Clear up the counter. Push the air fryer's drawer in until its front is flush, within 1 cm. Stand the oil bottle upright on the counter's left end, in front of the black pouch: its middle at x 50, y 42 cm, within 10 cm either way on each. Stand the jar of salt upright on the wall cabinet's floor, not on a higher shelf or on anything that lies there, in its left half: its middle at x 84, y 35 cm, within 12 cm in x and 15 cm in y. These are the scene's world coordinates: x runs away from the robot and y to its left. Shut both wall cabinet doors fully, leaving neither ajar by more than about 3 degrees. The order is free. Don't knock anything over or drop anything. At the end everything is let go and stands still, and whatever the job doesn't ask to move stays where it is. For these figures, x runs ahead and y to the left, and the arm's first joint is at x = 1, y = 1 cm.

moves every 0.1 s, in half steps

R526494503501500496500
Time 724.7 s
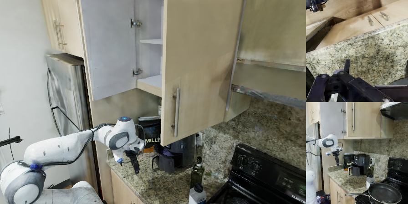C522 R476694462511599506464499593088e384625372

R552488507502500492500
R578480510504500487500
R599476512504500485500
R607474512504500485500
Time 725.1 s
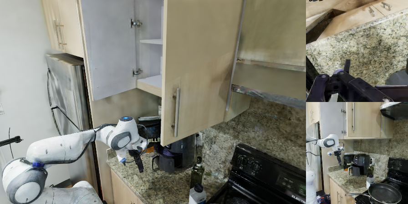C522 R485691463517598508465499594088e386623375

R611474513504500487500
R612474516504500487500
R612476516504498487500
R612476516503498484500
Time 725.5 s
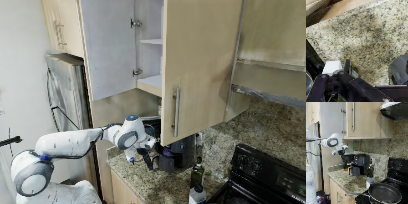C522 R498688465524596511466498594088e390618380

R612478516503498484500
R613478514503498484500
R614480515503498484500
R614482515503498484500
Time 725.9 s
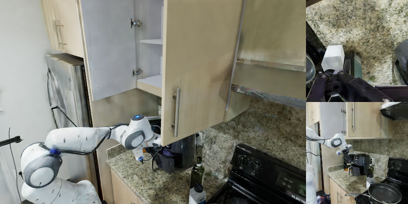C522 R512686467532594513466498594088e396614386

R614482515503498484500
R614484515503498484500
R616484515503498484500
R616486515503498482500
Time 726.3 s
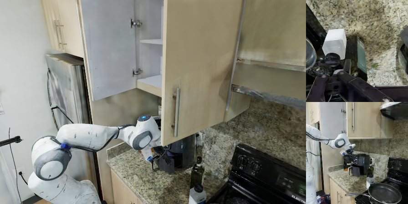C522 R525684468538591515467498594088e402611391

R616486515503498482500
R616488515503498482500
R617490513503498482500
R617492513503498482500
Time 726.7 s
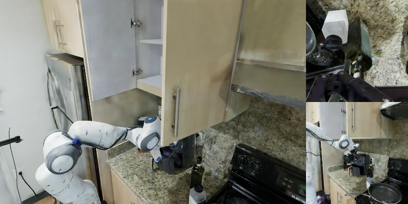C522 R541683471546587517467499594088e412608397

R617492513503498482500
R616494515503498482500
R616494515503498482500
R588494511501498488500
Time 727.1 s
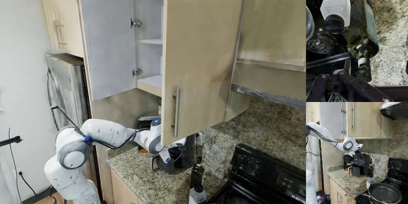C522 R553682472552584519467498595088e420607401

R583494509501498488500
R576492510501498488500
R575490507502498486500
R561492505499498489500
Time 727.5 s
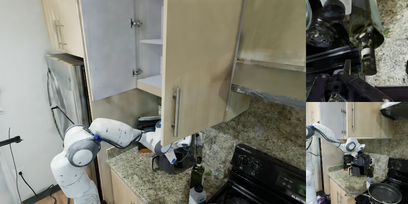C522 R563683474555581520468498595088e428607404

R555494504499498489500
R551494504500498492500
R546492505500500492500
R544492505500500492500
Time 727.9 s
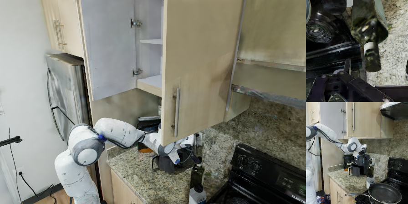C522 R568683474557580520467499594088e432607406

R543492504500500492500
R541492503502500492500
R539492503502500492500
R535492502502500492500
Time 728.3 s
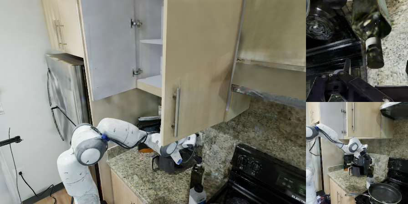C522 R571683475558578521467499594088e434608407

R529492500500500494500
R523492498500500494500
R521492500
R517492499
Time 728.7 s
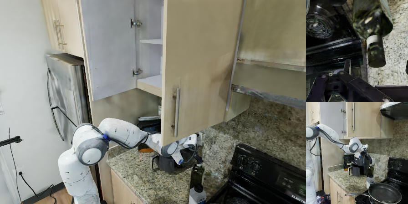C522 R573683475559578521467500594088e435608407

R517492499
R515494500
R510496501
R506498502
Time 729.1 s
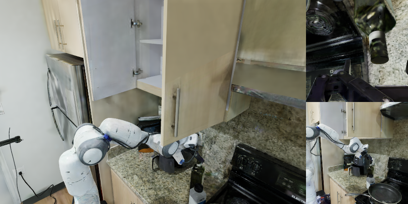C522 R575682475561577521467500594088e436608408

hold
hold
hold
hold
R508526509500500500460
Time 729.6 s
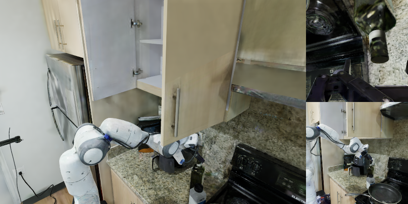C522 R575682475561577521467500594087e437608408

R520554518500500500460
R525568522500500500460
R522556519501500502460
R515532513501500502460
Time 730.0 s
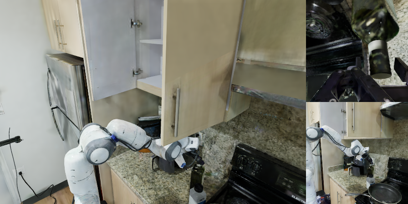C522 R577690477561577521467500595057e442609410

R508506507500500500460
R503494505500500500460
R499492504500500500462
R498494501500500500470
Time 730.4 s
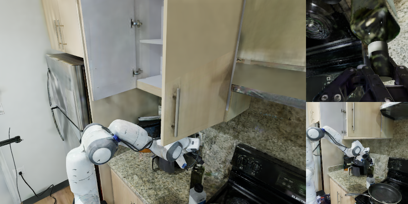C522 R579691477560577521467500594031e443610411

R498474501500500500470
R498456501500500500470
R491434510
R484412518
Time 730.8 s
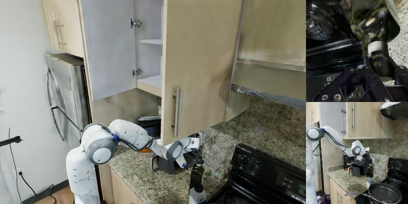C522 R578691478559578520468500595031e443609411

R465406527501496498490
R445406530503494497490
R423420528504492495490
R405436525503490497490
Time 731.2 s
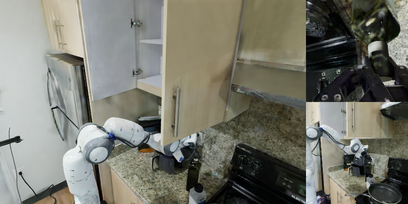C522 R573684483559578522465500594031e439609410

R391450518503488497490
R384456512503488497490
R381456509501488496490
R383454508501488496490
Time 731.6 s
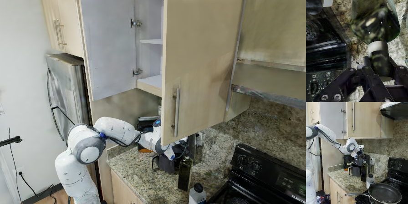C522 R559684487557578524460500592031e430607407

R385452508504488495490
R387454509504488495490
R387454509504488495490
R386454511503488497490
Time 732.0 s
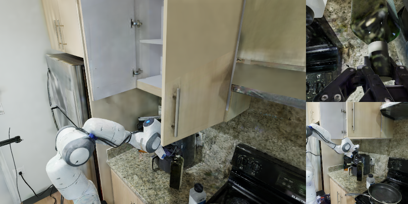C522 R545684490556578527455501589031e420607403

R388454511503488497490
R388454511506488495490
R390456512506490495490
R390456512506490495490
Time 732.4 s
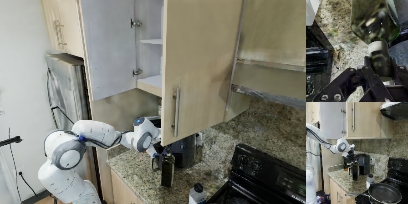C522 R530684494554578530450501587031e411608398

R392456512506490495490
R392456514505490497490
R394456515507490498490
R395456517507490498490
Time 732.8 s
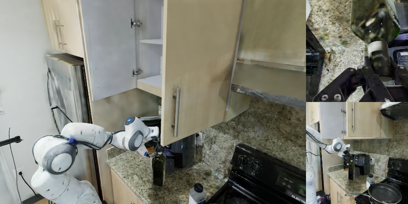C522 R516683498552579533445501584031e404610393

R395458517507490496490
R397458518507490496490
R398460520507490496490
R399460525507490498490
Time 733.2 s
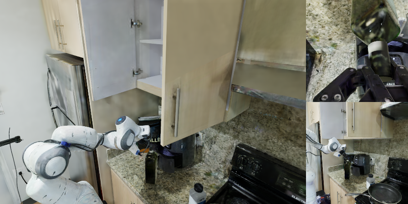C522 R502683502551578536441502581031e399613388

R402460530507490498490
R406460537507490498490
R411460543507490498490
R415462548509490498490
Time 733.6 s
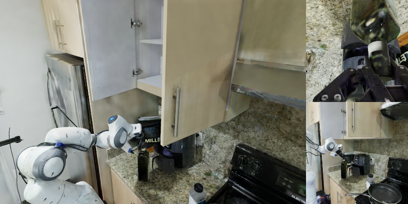C522 R490684508549578538437502578031e396614385

R421462556509490498490
R427460564507488498490
R435458575509488498490
R440458585508488500490
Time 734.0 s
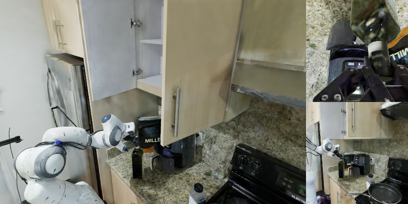C522 R477685516548578541432503574031e396614386

R447460595508488502490
R453462603508486502490
R462462608508486500490
R470462610508488500490
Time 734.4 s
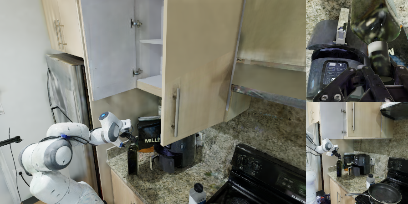C522 R469686526544579543428502570031e399612391

R476462612509488498490
R477460614509488496490
R477460616509486496490
R478460610511488497490
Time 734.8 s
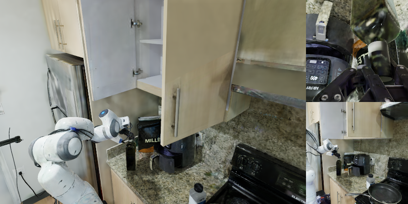C522 R464687539541579545425502566031e404610401

R487458588511490499490
R490464576511492499490
R494470565509494496490
R496472557509494496490
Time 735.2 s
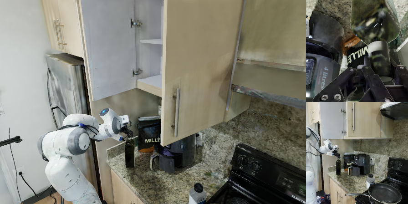C522 R460689549539579547422501562031e410609409

R499476546509496496490
R502478536509496496490
R507476527510498495490
R507474521509498496490
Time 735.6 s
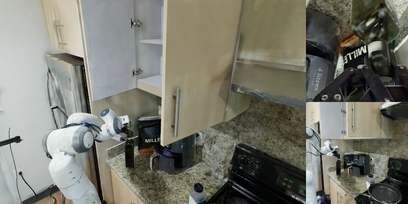C522 R459691553538579548421501561031e412609412

R506480516507498496490
R504486514507498496490
R505492512505500497490
R503496511
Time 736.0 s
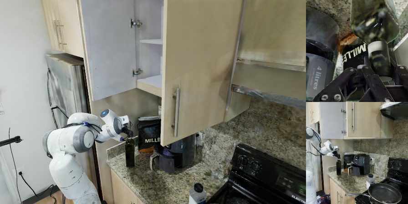C522 R460691554539578549421500561031e412609412

R504496509
R504496507
R505496506
R505496506
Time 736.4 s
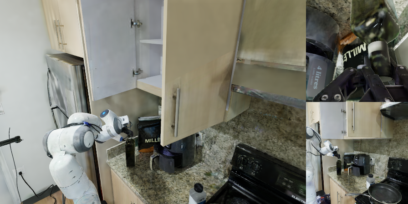C522 R460691554539577550421500561031e412609413

R503496505
R503496505
R503496505
R503496505
R501496502
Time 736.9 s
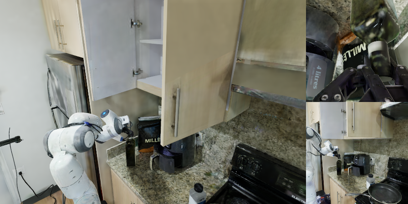C522 R460691554539577550421500561031e413609413

R499496502
R499496502
R499496502
R499494502502500499540
R499494502502500499540
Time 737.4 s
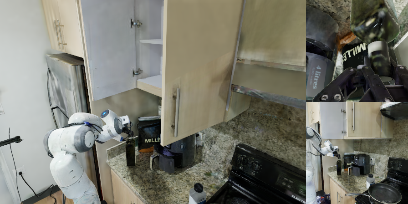C522 R460691555539577551421499561035e413609413

R487490486502500499540
R479496465498500499540
R464498437496502499540
R454498414496502499531
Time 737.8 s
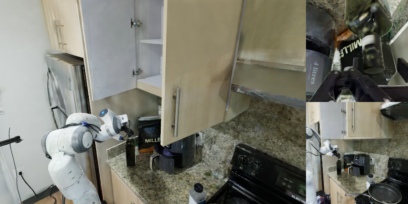C522 R457688555538576553421497561070e410609410

R477504393497506497523
R503510382498512493514
R539522386500518492505
R563532398503520490500
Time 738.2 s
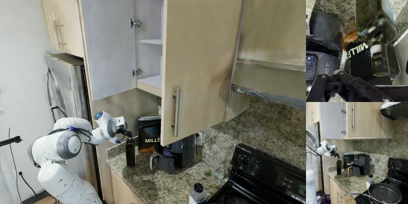C522 R457687544543574552424499564088e402611402

R574544411505522491500
R582552420507524492500
R581560428507526492500
R576566432505526489500
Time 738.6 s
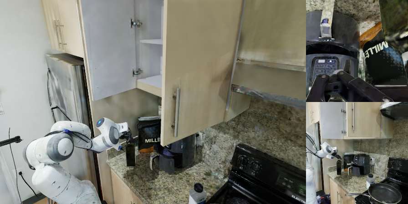C522 R467691536550570551430498571088e396613401

R570572439505524489500
R567576442506524487500
R565580448506524487500
R565584450504524487500
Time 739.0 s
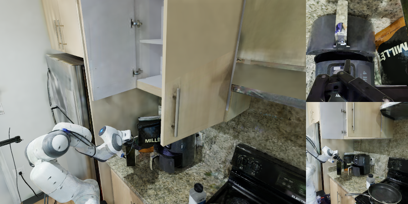C522 R477702531558566548439498579088e388617412

R561586455504522487500
R558586458504522487500
R557588462502522486500
R556586464502522486500
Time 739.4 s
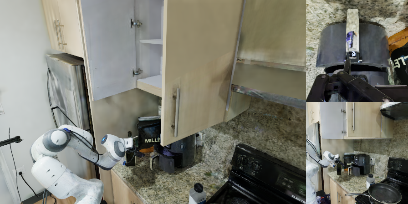C522 R483715528564563544445498584088e381625426

R562578472504520487500
R570568481504520487500
R578548496504516487500
R582528511501512488500
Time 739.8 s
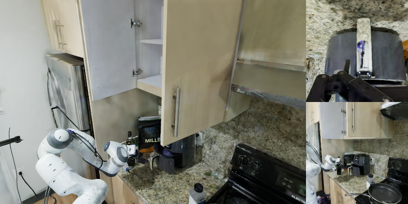C522 R491726527570560540451499587088e378635440

R583510524503508490500
R580500532502506494500
R577496535501506496500
R575496536
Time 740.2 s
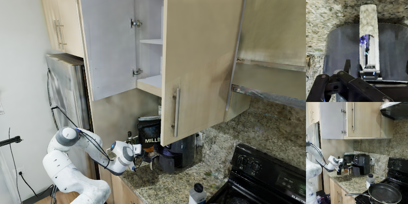C522 R501727532572558538454499589088e382639450

R571496535
R570498533497498497500
R566498525497496497500
R563496520497494497500
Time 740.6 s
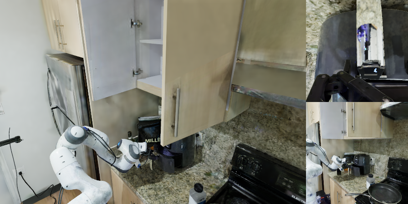C522 R511727539572557539454498589088e391640457

R560496517496492499500
R560494515496492499500
R560494515496492499500
R563492514496494499500
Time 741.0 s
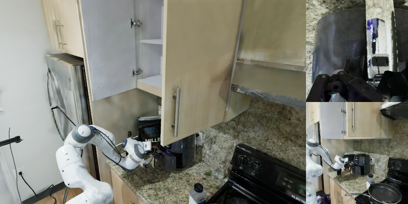C522 R518726543571556542450498587088e398641462

R551492504496496499500
R549490502
R546490501496496501500
R544492500496496501500
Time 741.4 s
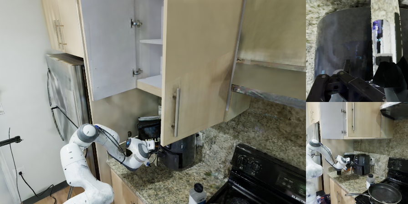C522 R524726545570556544448498585088e404641464

R538492497
R536490498
R534490499
R531490501496498499500
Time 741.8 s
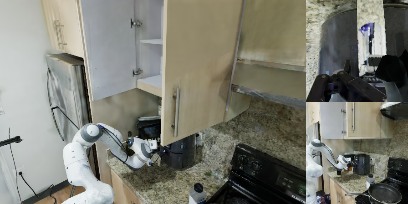C522 R527726546569557544447498585088e409640465

R531490501
R533490501
R531490501
R529490500
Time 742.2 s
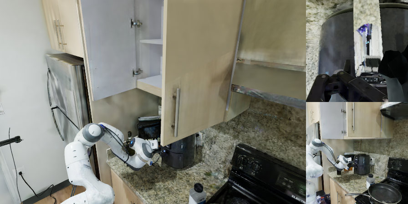C522 R528726547568558545446498584088e411639465

R530488498
R530488498
R530488498
R530488498
R530488498
R530488498
R530488498
R511486482
R491486466
R469484447
R449484431
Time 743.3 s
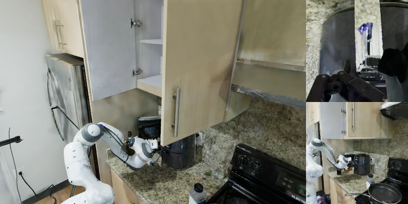C522 R527725546568557546445498584088e410638464

R430490417
R424494411
R435492402499506498500
R450488394499512496500
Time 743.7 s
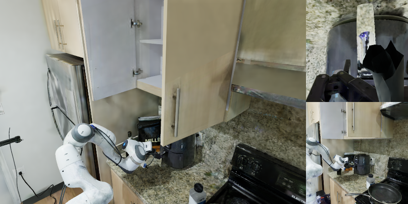C522 R516724537568557545446498584088e398636458

R489482388500522492500
R522476390501530488500
R548474391503536484500
R562474393501542482500
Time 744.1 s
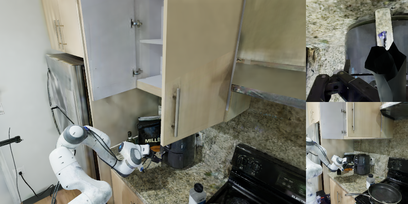C522 R516722526573555540453497588088e391637454

R566472396501544482500
R565470398502544480500
R563468399502544480500
R561468397502544480500
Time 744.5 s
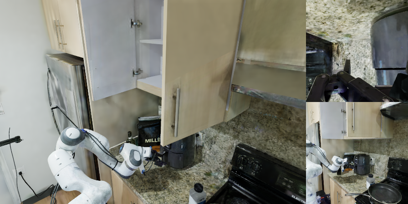C522 R526720514583549525472498596088e386644458

R559466396500544479500
R560466394500542479500
R560466394500542479500
R560468393500540479500
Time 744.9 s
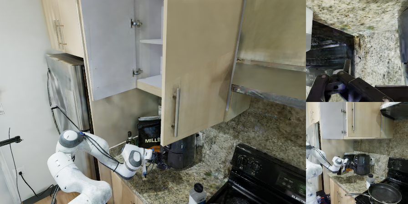C522 R534717503590543510490499599088e383652461

R562470393498540479500
R560472393498540479500
R560476394498540479500
R557478398498538479500
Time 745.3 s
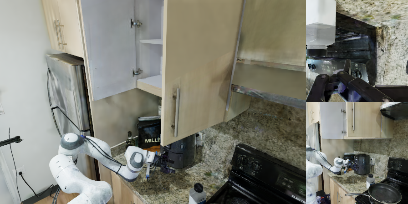C522 R542715491593537496504500600088e382659464

R556480402498538479500
R557480404496538478500
R555482405496536478500
R554482407496534478500
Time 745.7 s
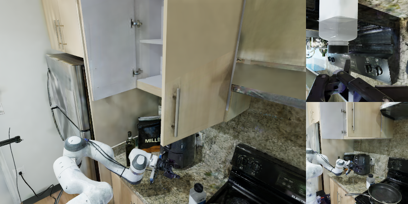C522 R551715477593529479522500598088e385670470

R537482430497526482500
R534482435496524484500
R528482439498524485500
R526484439498524487500
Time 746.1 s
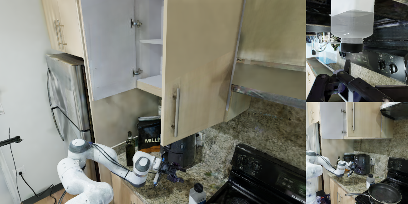C522 R556715470593524471530501595088e388677473

R519484449499520489500
R517484455499518489500
R512484458499516489500
R511484462498514491500
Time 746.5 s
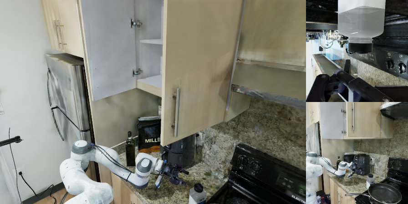C522 R559715464591520465536501593088e391681475

R509484463500514492500
R508484465500514492500
R508484465500514492500
R506484466500514492500
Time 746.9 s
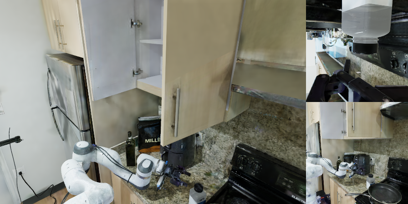C522 R561715462591518462539501592088e393684476

R505484468500512494500
R501484473502512494500e500508500
R498484479502510494500
R495484482501508496500
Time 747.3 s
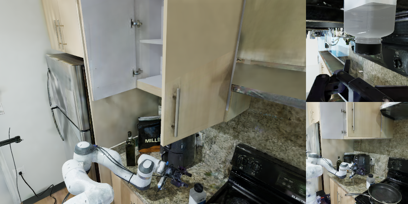C522 R562715460590517460540501592088e394685477

R495484482499508496500
R495484482499508496500
R496484486499506496500
R496484493
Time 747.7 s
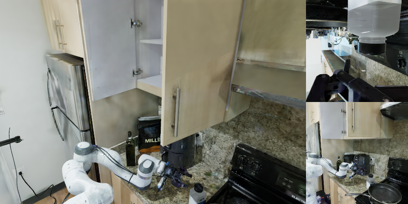C522 R562714458589516458543500590088e394685477

R495486496
R494490500
R496494501
R496498501
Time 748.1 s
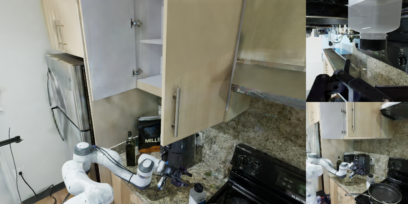C522 R562713458589515457543500590088e393686476

hold
R499500498
R499500496
R499500496
hold
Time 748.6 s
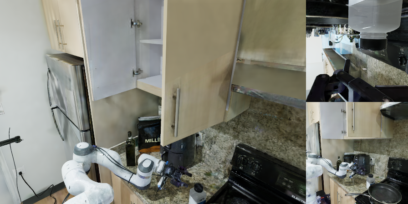C522 R561713458589515457544500590088e393686476

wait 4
R519512493
R536522483
R553530476
R563536477
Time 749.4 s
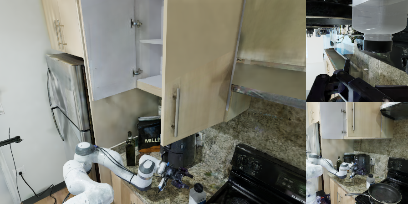C522 R564714455588515456545501589088e395687477

R563536483
R557534491
R549530497
R541528503
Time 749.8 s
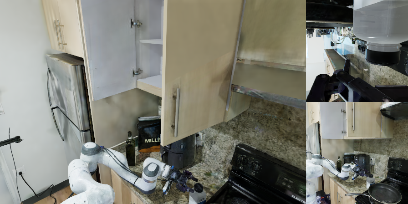C522 R569716452588515455545501589088e402689480

R536526504
R532524503e539506509
R528522504e533502508
R529522502
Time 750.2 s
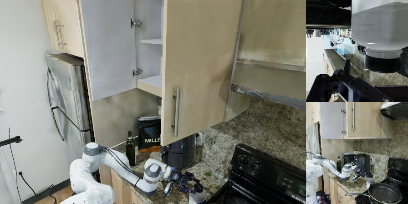C522 R572718451588514455545500589088e405690481

R530520503
R528518504
R526516505
R521516506
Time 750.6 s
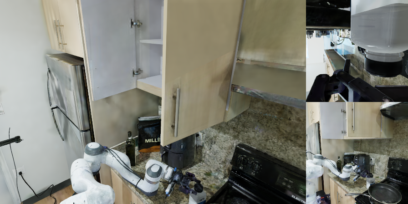C522 R573719450588515455545500589088e407690481

R519516507
R515514504
R512510503
R506506502
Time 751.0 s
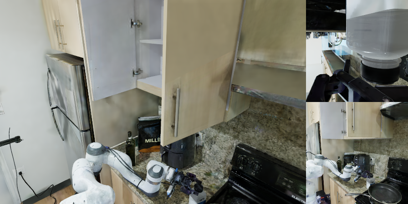C522 R576720451589515457543500590088e410690482

hold
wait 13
R497500497
R497500497
hold
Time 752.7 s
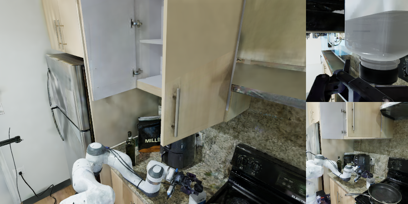C522 R576721451589515457543500590088e410690482

hold
hold
R500500500502500501460
R500500500502500501460
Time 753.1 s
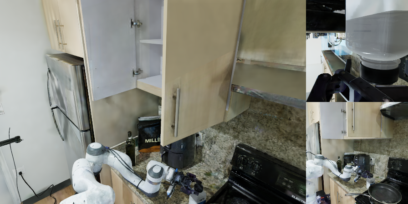C522 R576721451589515457543500590080e409690482

R500498500502500501460
R500498500500500500460
R500498500500500500460
R500498500500500500460
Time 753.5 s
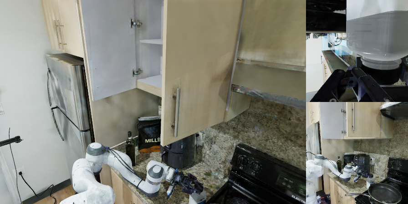C522 R576721451589515457543500590057e409690482

R500480500500500500460
R500462500500500500460e500464500
R496428505e492444498
R493398508502498501490
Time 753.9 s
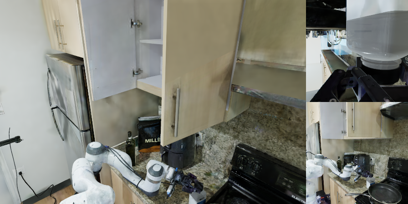C522 R576718452589515458543500590056e409688481

R478370527502494501490
R461358541501488502490
R446358555499482504490
R436360563499480504490
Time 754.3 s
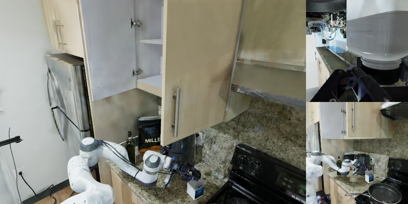C522 R572701457591514462539499592056e403678480

R433364566499478504490
R435364566499478504490
R437362567497478503490
R441360566497478503490
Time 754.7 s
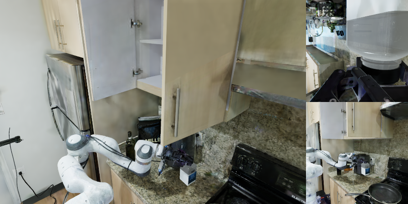C522 R562683469595515473528498596056e391666472

R442358564497476503490
R444356565497476503490
R444354563497476503490
R446354565498476501490e459418417
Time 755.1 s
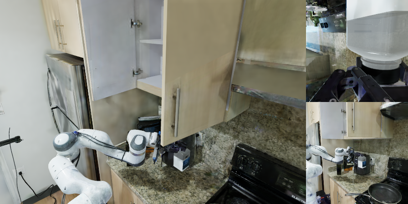C522 R551663480598515488513498599056e381653460

R448352566498476501490e469420414
R449346568496474501490
R450340571496474499490
R452334573498472499490
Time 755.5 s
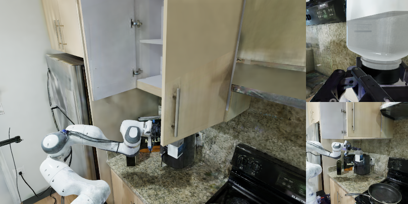C522 R542645490599516501499499600056e376643447

R470372554498480499490
R470370552496480499490
R469360556496476499490
R461338564497472497490
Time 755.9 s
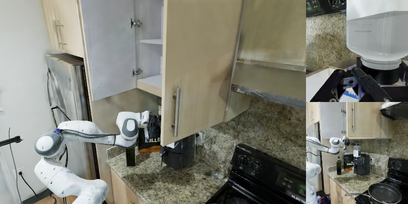C522 R537631497598516513487498599056e376634437

R468362551497478497490
R468358553497476497490
R465350555497474497490
R459330561497468495490
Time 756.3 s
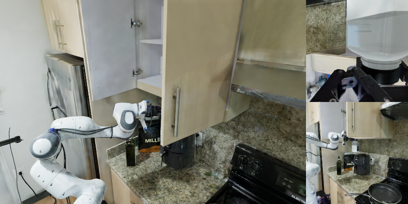C522 R531616504595517526474498597056e379626425

R470356547497476495490
R469350549497474495490
R467344551497470495490
R474364540497476495490
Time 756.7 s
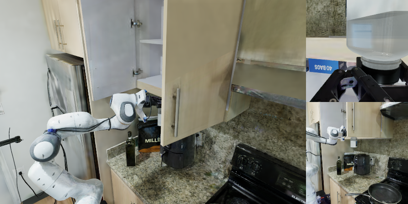C522 R526602511591517539461499592056e385619415

R467348542499474496490
R463336548499470496490
R470358539502476494490
R465344542502474494490
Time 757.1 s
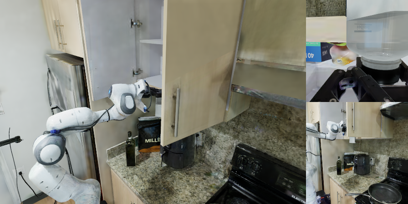C522 R522589518585518550450499586056e394614406

R462334545502470494490
R467356534502476494490
R462342539502472494490
R457332542504470495490
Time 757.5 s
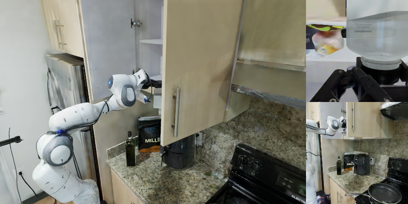C522 R517576524578519560439499579056e402610403

R464354531504476493490
R459338534504472493490
R456328537504468493490
R463350527504474493490
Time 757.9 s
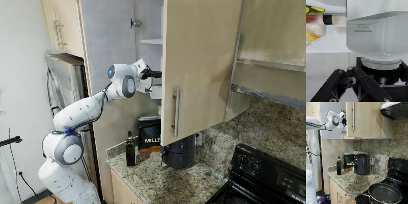C522 R512562531569519569429499571056e411608403

R466352523504476493490
R469360522504478493490
R474380511506482493490
R479398502506488493490
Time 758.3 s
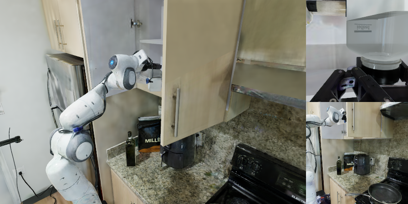C522 R510552536563520575423499564056e418608405

R484418491506492493490
R484428485506494493490
R483432480507496492490
R481432478507496492490
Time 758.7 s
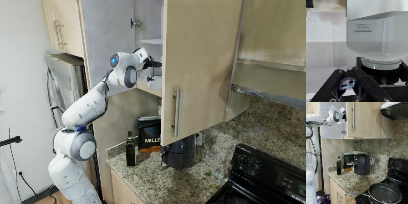C522 R510549537562519576422499563056e420607407

R481438478506498493490
R484454483504498495490
R490474491
R497492497
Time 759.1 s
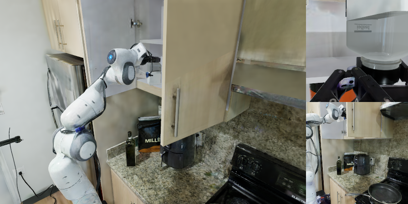C522 R507542534561515578422500562056e420607407

hold
R502506501
R502506501
R502504501
R500504500
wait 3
R512504516500498500490
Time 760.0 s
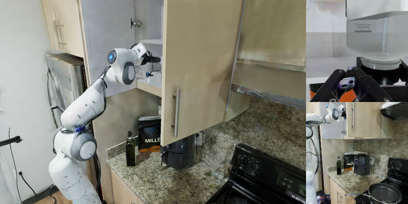C522 R508542535561516577422500562056e421607407

R524506532502496501490
R537508550502492499490
R546502565505490497490
R549494575507488496490
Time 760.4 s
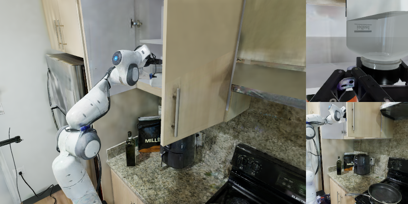C522 R513546539559518578420500560056e425608410

R552486580507486496490
R552482580509486496490
R550478579510486495490
R550478579510486495490
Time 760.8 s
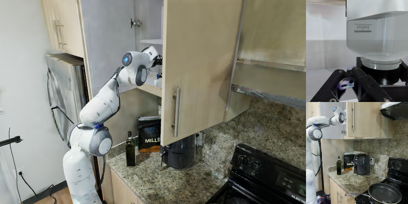C522 R520549549555518581417500556056e435609418

R548478579510486495490
R547482576510488495490
R544484571509488496490
R541488566509490496490
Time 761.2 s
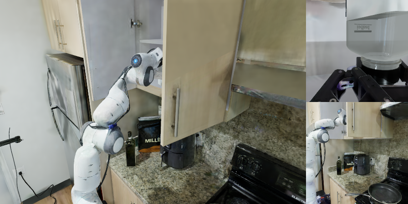C522 R526550560551516585414500551056e445613427

R538490561507492498490
R534496556505494497490
R531498551504494499490
R521492535504496499490
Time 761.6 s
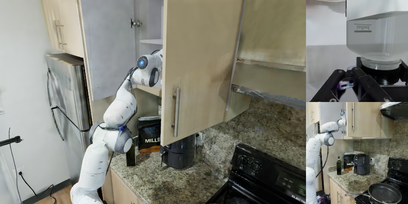C522 R531553568548515586413500548056e452619435

R517496528
R515498519502498499490
R511498514
R508500509
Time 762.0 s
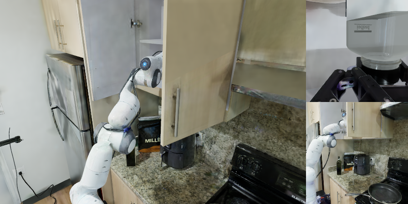C522 R533555572547515587412500547056e455623440

R505502506502498501490
R501502502
R500504500500500500490
R501506496
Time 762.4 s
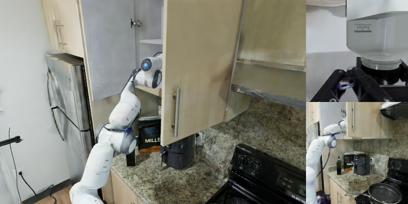C522 R533557573546516587412500547056e456623440

R502508494
R502504494
R500504494
R500504494
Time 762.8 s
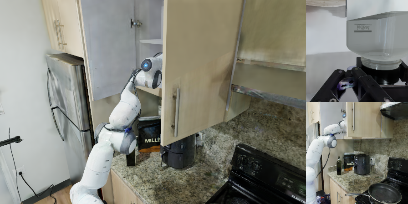C522 R534558573546516587412500547056e456623440

R500504494
R500504494
R500504494
R500504494
R500504494
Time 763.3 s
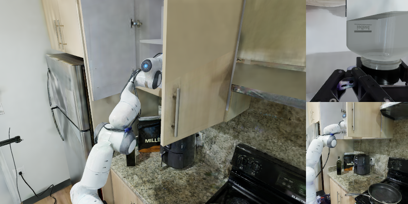C522 R534558573546515587412500547056e456623439

R499504496
R501504498
hold
hold
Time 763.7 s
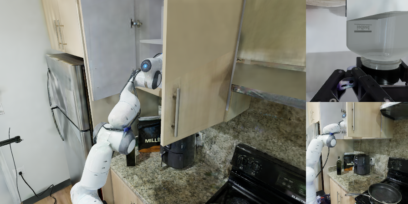C522 R533558572546515587412500547056e455622438

R502504501
R502504501
R502502501
hold
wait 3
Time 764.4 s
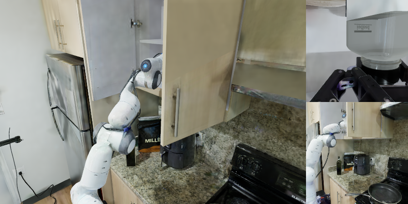C522 R533558572547515587412500547056e455622438

hold
hold
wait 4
R501502502499500502532
R501502502499500502532
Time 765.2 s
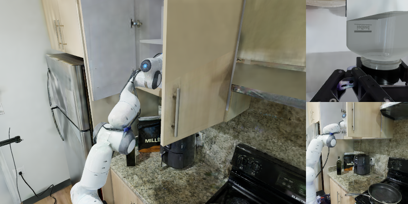C522 R533558572547515587412500547056e455622438

R492500483499500502532
R483496466500498500524
R467494442500498500515
R450492423501498498507
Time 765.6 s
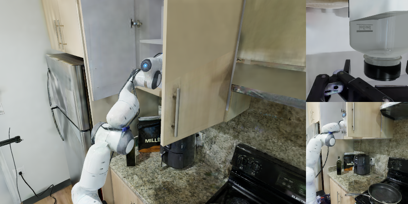C522 R533557569546516587412498547088e454620435

R440496412
R428512412
R424526418497504495500
R418544430497504495500
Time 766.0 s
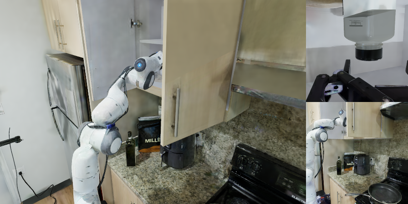C522 R522555558544516589411497545088e440611422

R415554440500506494500
R418558445500506494500
R422558444500508494500
R425556443502508494500
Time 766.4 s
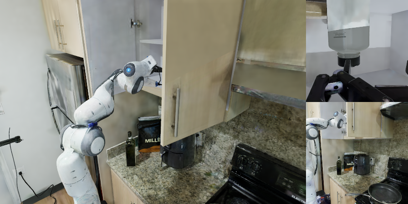C522 R508561554543517589410498544088e425608413

R427550443504506493500
R424548445504504493500
R422546446504504493500
R422544446506504495500
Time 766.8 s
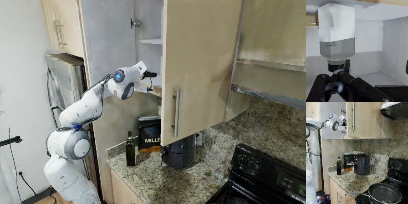C522 R498568550544517588410499545088e414608407

R421544448506504495500
R421542448506504495500
R421542448506504495500e432520432
R421540448507504496500e434524433
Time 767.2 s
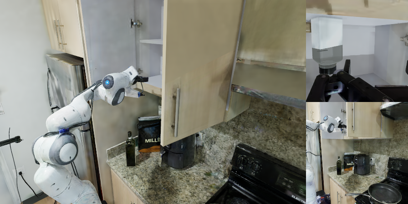C522 R483575546544516588410500544088e402611399

R421540450509504496500
R423540450507504496500
R423538450507504498500
R420538454507502498500
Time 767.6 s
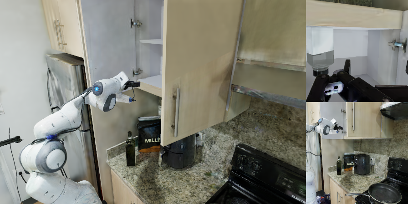C522 R471581541544516588410501544088e394614391

R417536455509502498500
R417536455509502496500
R417536455511502499500
R419536456511502499500
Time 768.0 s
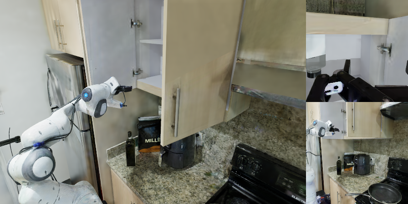C522 R458588537544515589410501544088e385620385

R419536458511502499500
R419534458511502497500
R419532458511502497500
R419532456511502499500
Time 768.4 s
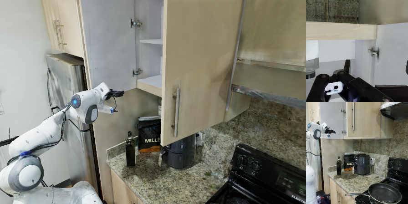C522 R446593533544514589410501544088e378626380

R419532456511502499500
R419532456509502498500
R419534458509502498500
R417536457506500500500
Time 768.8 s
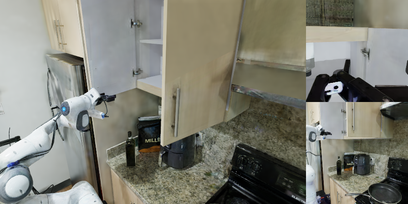C522 R432599529544512589410501544088e369637374

R417538457506500500500
R416536459506500502500
R416536461506500502500
R413530477506500502500
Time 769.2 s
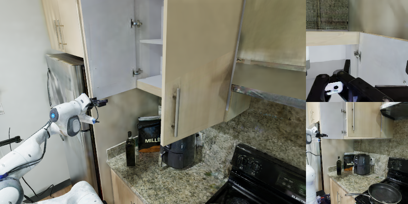C522 R419606525544511589410502544088e363647369

R411526491506500502500
R416514515506500502500
R423504536506500502500
R438492557506500502500
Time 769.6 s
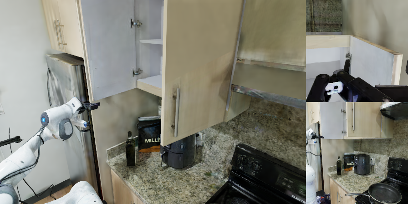C522 R407611527544511589410502544088e359655369

R451484575506502502500
R480480584
R504478587e496454580
R531478580503496503500e513434570
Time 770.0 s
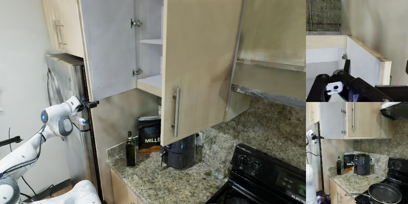C522 R405612537547510588412502547088e355655379

R546476572505494504500
R554474537505492504500
R560474503504492501500
R560476474502494501500
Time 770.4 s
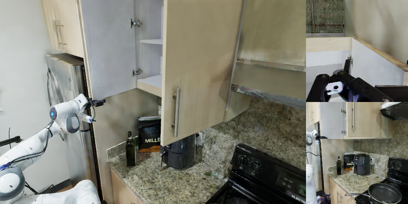C522 R414611541548511587413500549088e357648384

R565478450502496501500
R570482437502498499500
R575486434502500499500
R579488436502502499500
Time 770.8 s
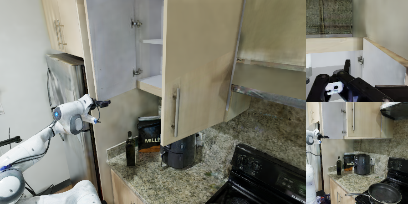C522 R425610534550513586414499551088e360646379

R578488439502502499500
R581486442503504497500
R585486445503504497500
R586486448504504495500e529476471
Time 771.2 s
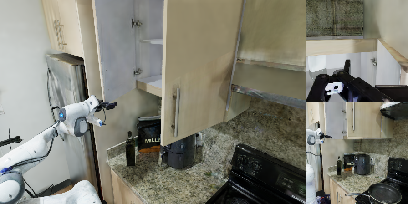C522 R437610526553514583416499554088e362644376

R589486451502504494500
R592486456501504496500
R592488462501504496500
R594488471501504496500
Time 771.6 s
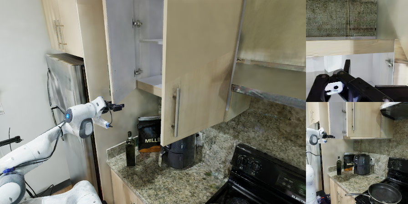C522 R451610519558515580419499558088e364642375

R597488476501504496500
R597488480501504496500
R602488486501504496500
R605488491501504496500
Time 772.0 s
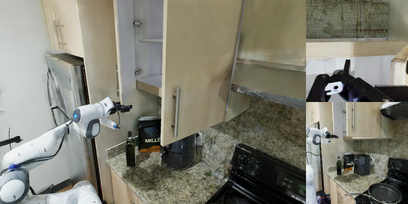C522 R464610515560517578421499561088e368637376

R606488493501506496500
R611486499501506496500
R612484503502508494500
R612482508502508494500
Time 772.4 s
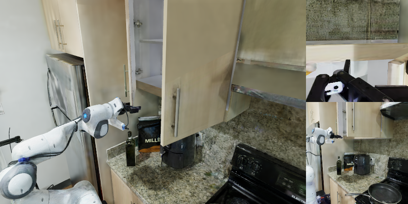C522 R476611514563518576423498564088e373631378

R614480515500508494500
R617478519499508496500
R616476523501508496500
R616476530501508496500
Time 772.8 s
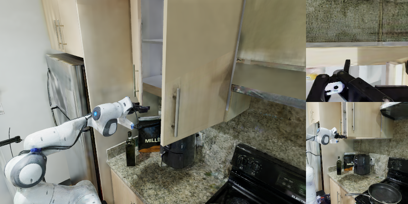C522 R492612515566520572427499568088e380623386

R615476533502508494500
R614476537502508494500
R612476543502510494500
R611476549502510494500
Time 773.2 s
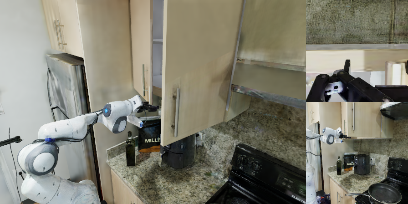C522 R507612519569521569430499571088e388616395

R608476550502510494500
R601474552504508495500
R589474551506508495500
R576474547505506497500
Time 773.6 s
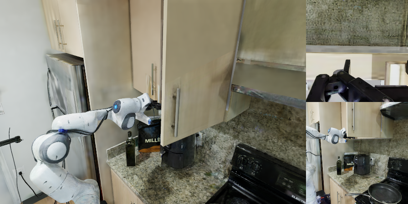C522 R519612524572522565433501574088e395613406

R563474541506504495500
R550472535507504496500
R541472531507502496500
R534472527507502496500
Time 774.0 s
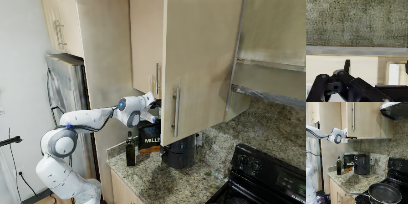C522 R526612529574523563435501576088e400612413

R527474520507502496500
R524474519506502495500
R524476517506502495500
R524476517506502495500
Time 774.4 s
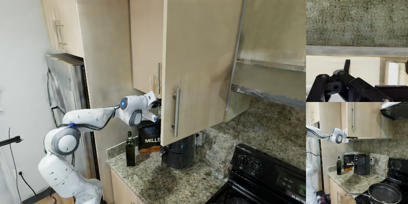C522 R529612531575523562436501577088e402612416

R524476517505500497500
R519476514505500497500
R514478510505500497500
R510478509505500497500
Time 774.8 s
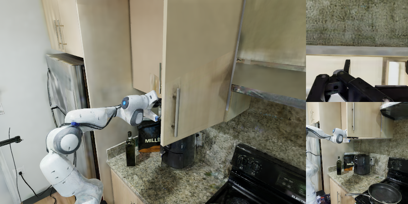C522 R531611532575523562436501577088e403612418

R508480507505500497500
R507480506505500497500
R507480506505500497500
R507482506
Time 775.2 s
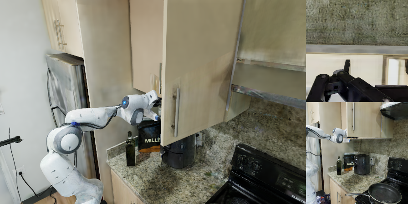C522 R531610532575522562436500577088e403612418

R505488504
R504492501
R502496501
hold
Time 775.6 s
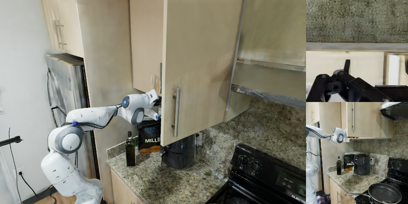C522 R532609533575521562436500577088e404612419

hold
hold
hold
R484502477
R470502454
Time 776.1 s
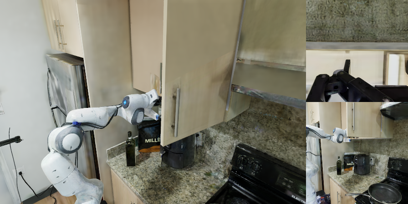C522 R532608532575520563436499577088e404612418

R459504426
R453506405
R450508394
R451510388498504501500
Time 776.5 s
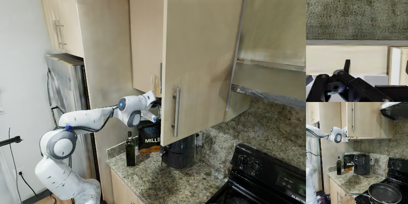C522 R528607524575519563436499577088e400612411

R452514384498506501500
R454516385497506503500
R453520382494504505500
R453522382494502507500
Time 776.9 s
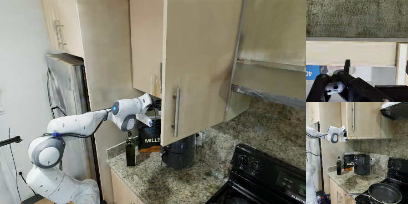C522 R523606509578518560439500579088e390615401

R452522384496502507500
R452522384496502507500
R452524386496502507500
R451524388496500507500
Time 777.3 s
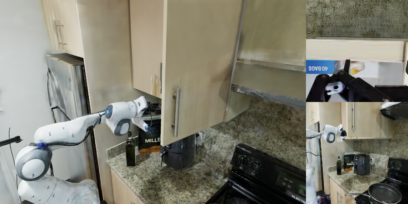C522 R519606494580519558441501581088e382621392

R451524388496500507500
R451524388498498508500
R453526390498498508500
R452526392498498508500
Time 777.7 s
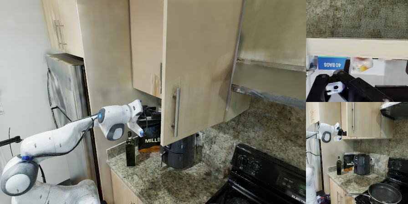C522 R515605479581519555443501582088e373628385

R452528394498498508500
R451528396498498508500
R451528396498496508500
R453526395498498508500e450590442
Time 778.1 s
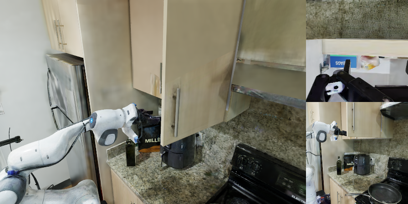C522 R510605465582520554445500584088e366638380

R455526395496498505500
R455528397498498506500
R454530399498496508500
R456532402498496508500
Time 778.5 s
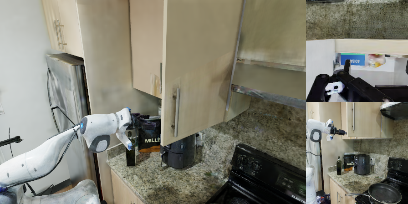C522 R506605451583521552446500584088e360648375

R459530398496498507500
R459530397496498505500
R461530399496500505500
R463530400498498506500
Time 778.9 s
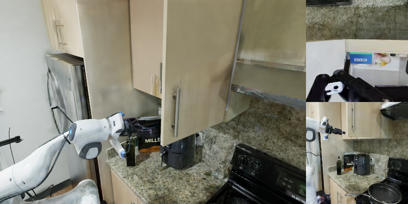C522 R501605436584522551448500586088e355658373

R466532403498498506500
R480532403498496506500
R492532406496496505500
R515530413496494505500
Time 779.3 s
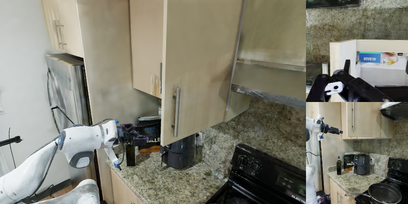C522 R499605423585522549450500587088e353665373

R530528417498492506500
R548526429498492508500e517468484
R560522436498492508500e526450483
R573520465496492507500
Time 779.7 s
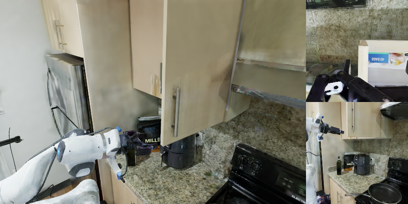C522 R505607410585521548450500587088e354663371

R584516489496492507500
R586512519498492506500
R585510544499492504500
R556508566501490504500
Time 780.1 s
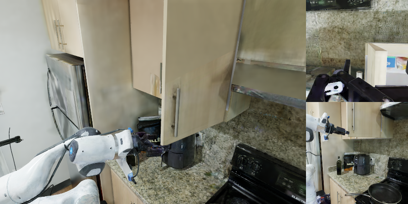C522 R515608410585524547451501587088e359654370

R526506583501488504500
R490504593503488503500
R467502592505490504500
R453506590506490502500
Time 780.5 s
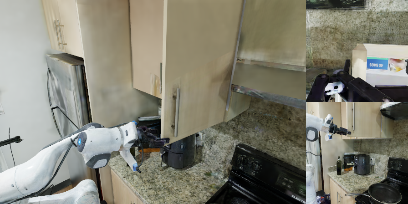C522 R515607422583525549449503586088e361650370

R449512591508490502500
R443514596508488502500
R443516596508488502500
R447518597508486502500
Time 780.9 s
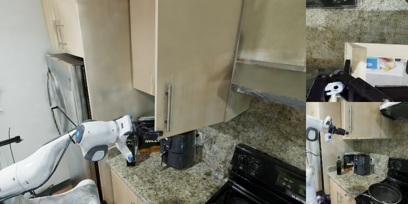C522 R509606435582525551447503585088e359651372

R450518600508486502500
R455518599508486502500
R458518602508486502500
R464516604507486504500
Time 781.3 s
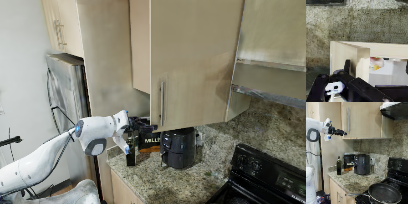C522 R503607448581523554444504583088e359652373

R468516603507486504500
R476516605507486504500
R481514607507486504500
R486514606507486506500
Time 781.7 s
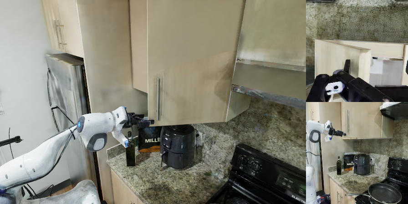C522 R499607462579522557441504581088e360649374

R492514608506486508500
R497510612506486508500
R501506611506486508500
R507506612506486508500
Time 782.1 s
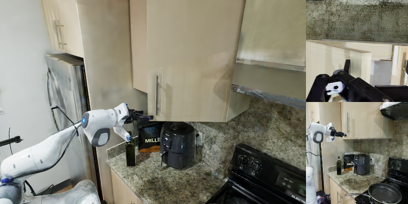C522 R498608476577521560438504579088e364642376

R511504614506486508500
R513504612506486508500
R520504612506486508500
R524504611506486508500
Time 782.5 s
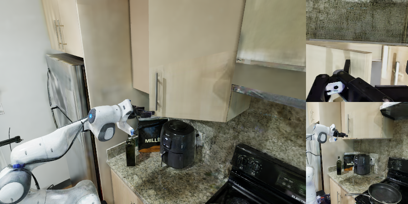C522 R499608491575521563435504576088e371632381

R525502609507488506500
R531502609507488506500
R536502606507488506500
R539500603506488508500
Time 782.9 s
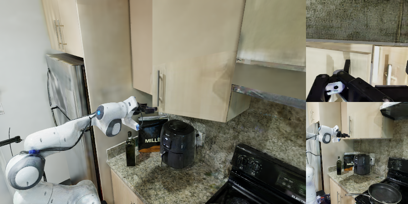C522 R503609505572520567432504573088e380623387

R545500603506490508500
R550500600505490506500
R553498597505490506500
R558498594503492503500
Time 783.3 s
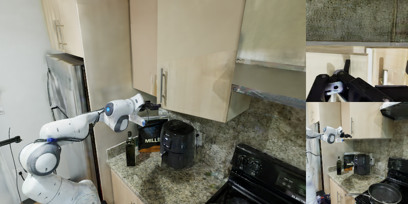C522 R509609519568521570428500570088e391615394

R563496591501492502500
R566496588500492500500
R569496585500492500500
R568496576501492498500
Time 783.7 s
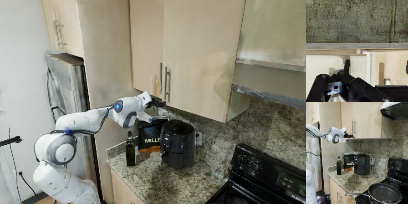C522 R517609531566521572426499567088e403610402

R563494568501492498500
R553494555501494498500
R543494546
R530494532
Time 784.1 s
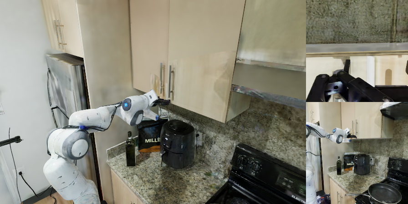C522 R524609538564520574425498566088e413608408

R521494523
R513494514
R509494511
R492492491
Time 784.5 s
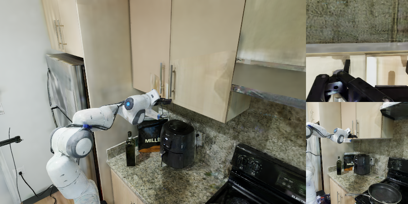C522 R526609540564520574424498565088e416608410

R474488474
R463484462
R455486454
R454496449
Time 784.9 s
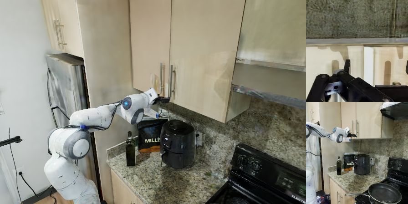C522 R523605538564518575424499565088e413608407

R458504450
R463510454493498502500
R468514459493498504500
R473514463493498504500
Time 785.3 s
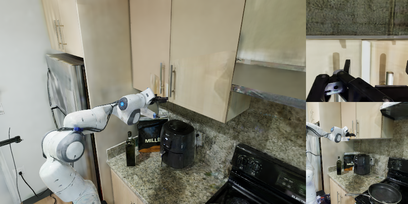C522 R519604535564517575424499565088e410609404

R475514466493498504500
R474514467494498505500
R474516467494498505500
R479516473494498505500
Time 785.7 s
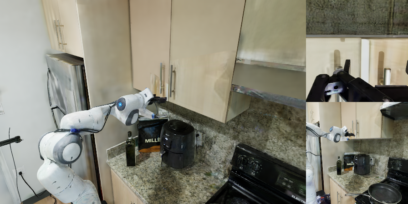C522 R517603532564516575424500565088e407609402

R484518477494498505500
R487518480494498507500
R489518480494498507500
R489516482494498507500
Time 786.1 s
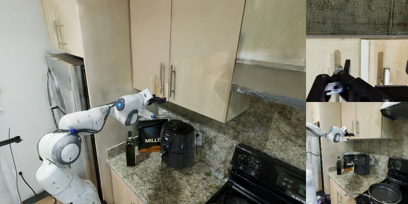C522 R517604532564517575424499565088e406609401

R489516482494498505500
R490512485495498503500
R491508489
R495506494
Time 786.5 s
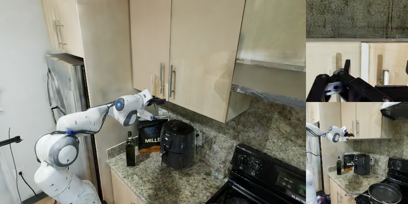C522 R515605530563520575424500565088e405610399

hold
hold
R503500503
R503498503
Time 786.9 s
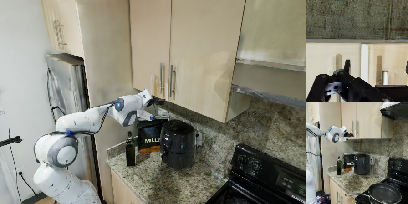C522 R515606529563520575424500565088e404610399

R503498503
R503498503
R503498503
R503498503
R503498503
R503498503
R503498503
R503496503
R501496502
R501494502
R501494502
R501496502
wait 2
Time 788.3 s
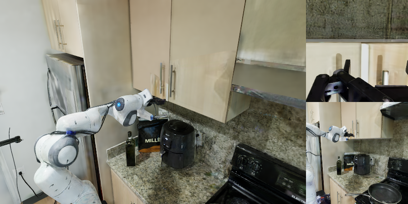C522 R515605530563520575424500564088e405610399

hold
hold
hold
hold
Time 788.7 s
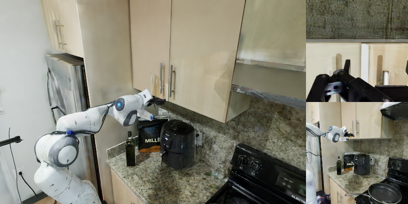C522 R515605530563520575424500564088e405610399

hold
hold
hold
hold
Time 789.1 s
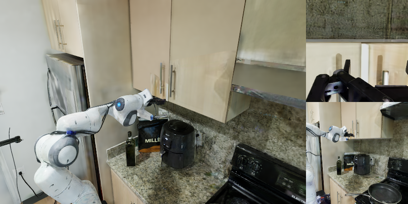C522 R515605530563520575424500564088e405610399

hold
hold
hold
hold
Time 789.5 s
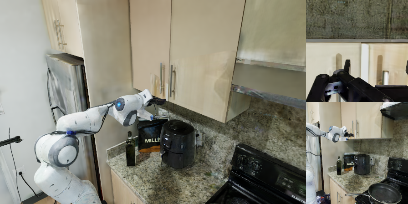C522 R515605530563520575424500564088e405610399

done
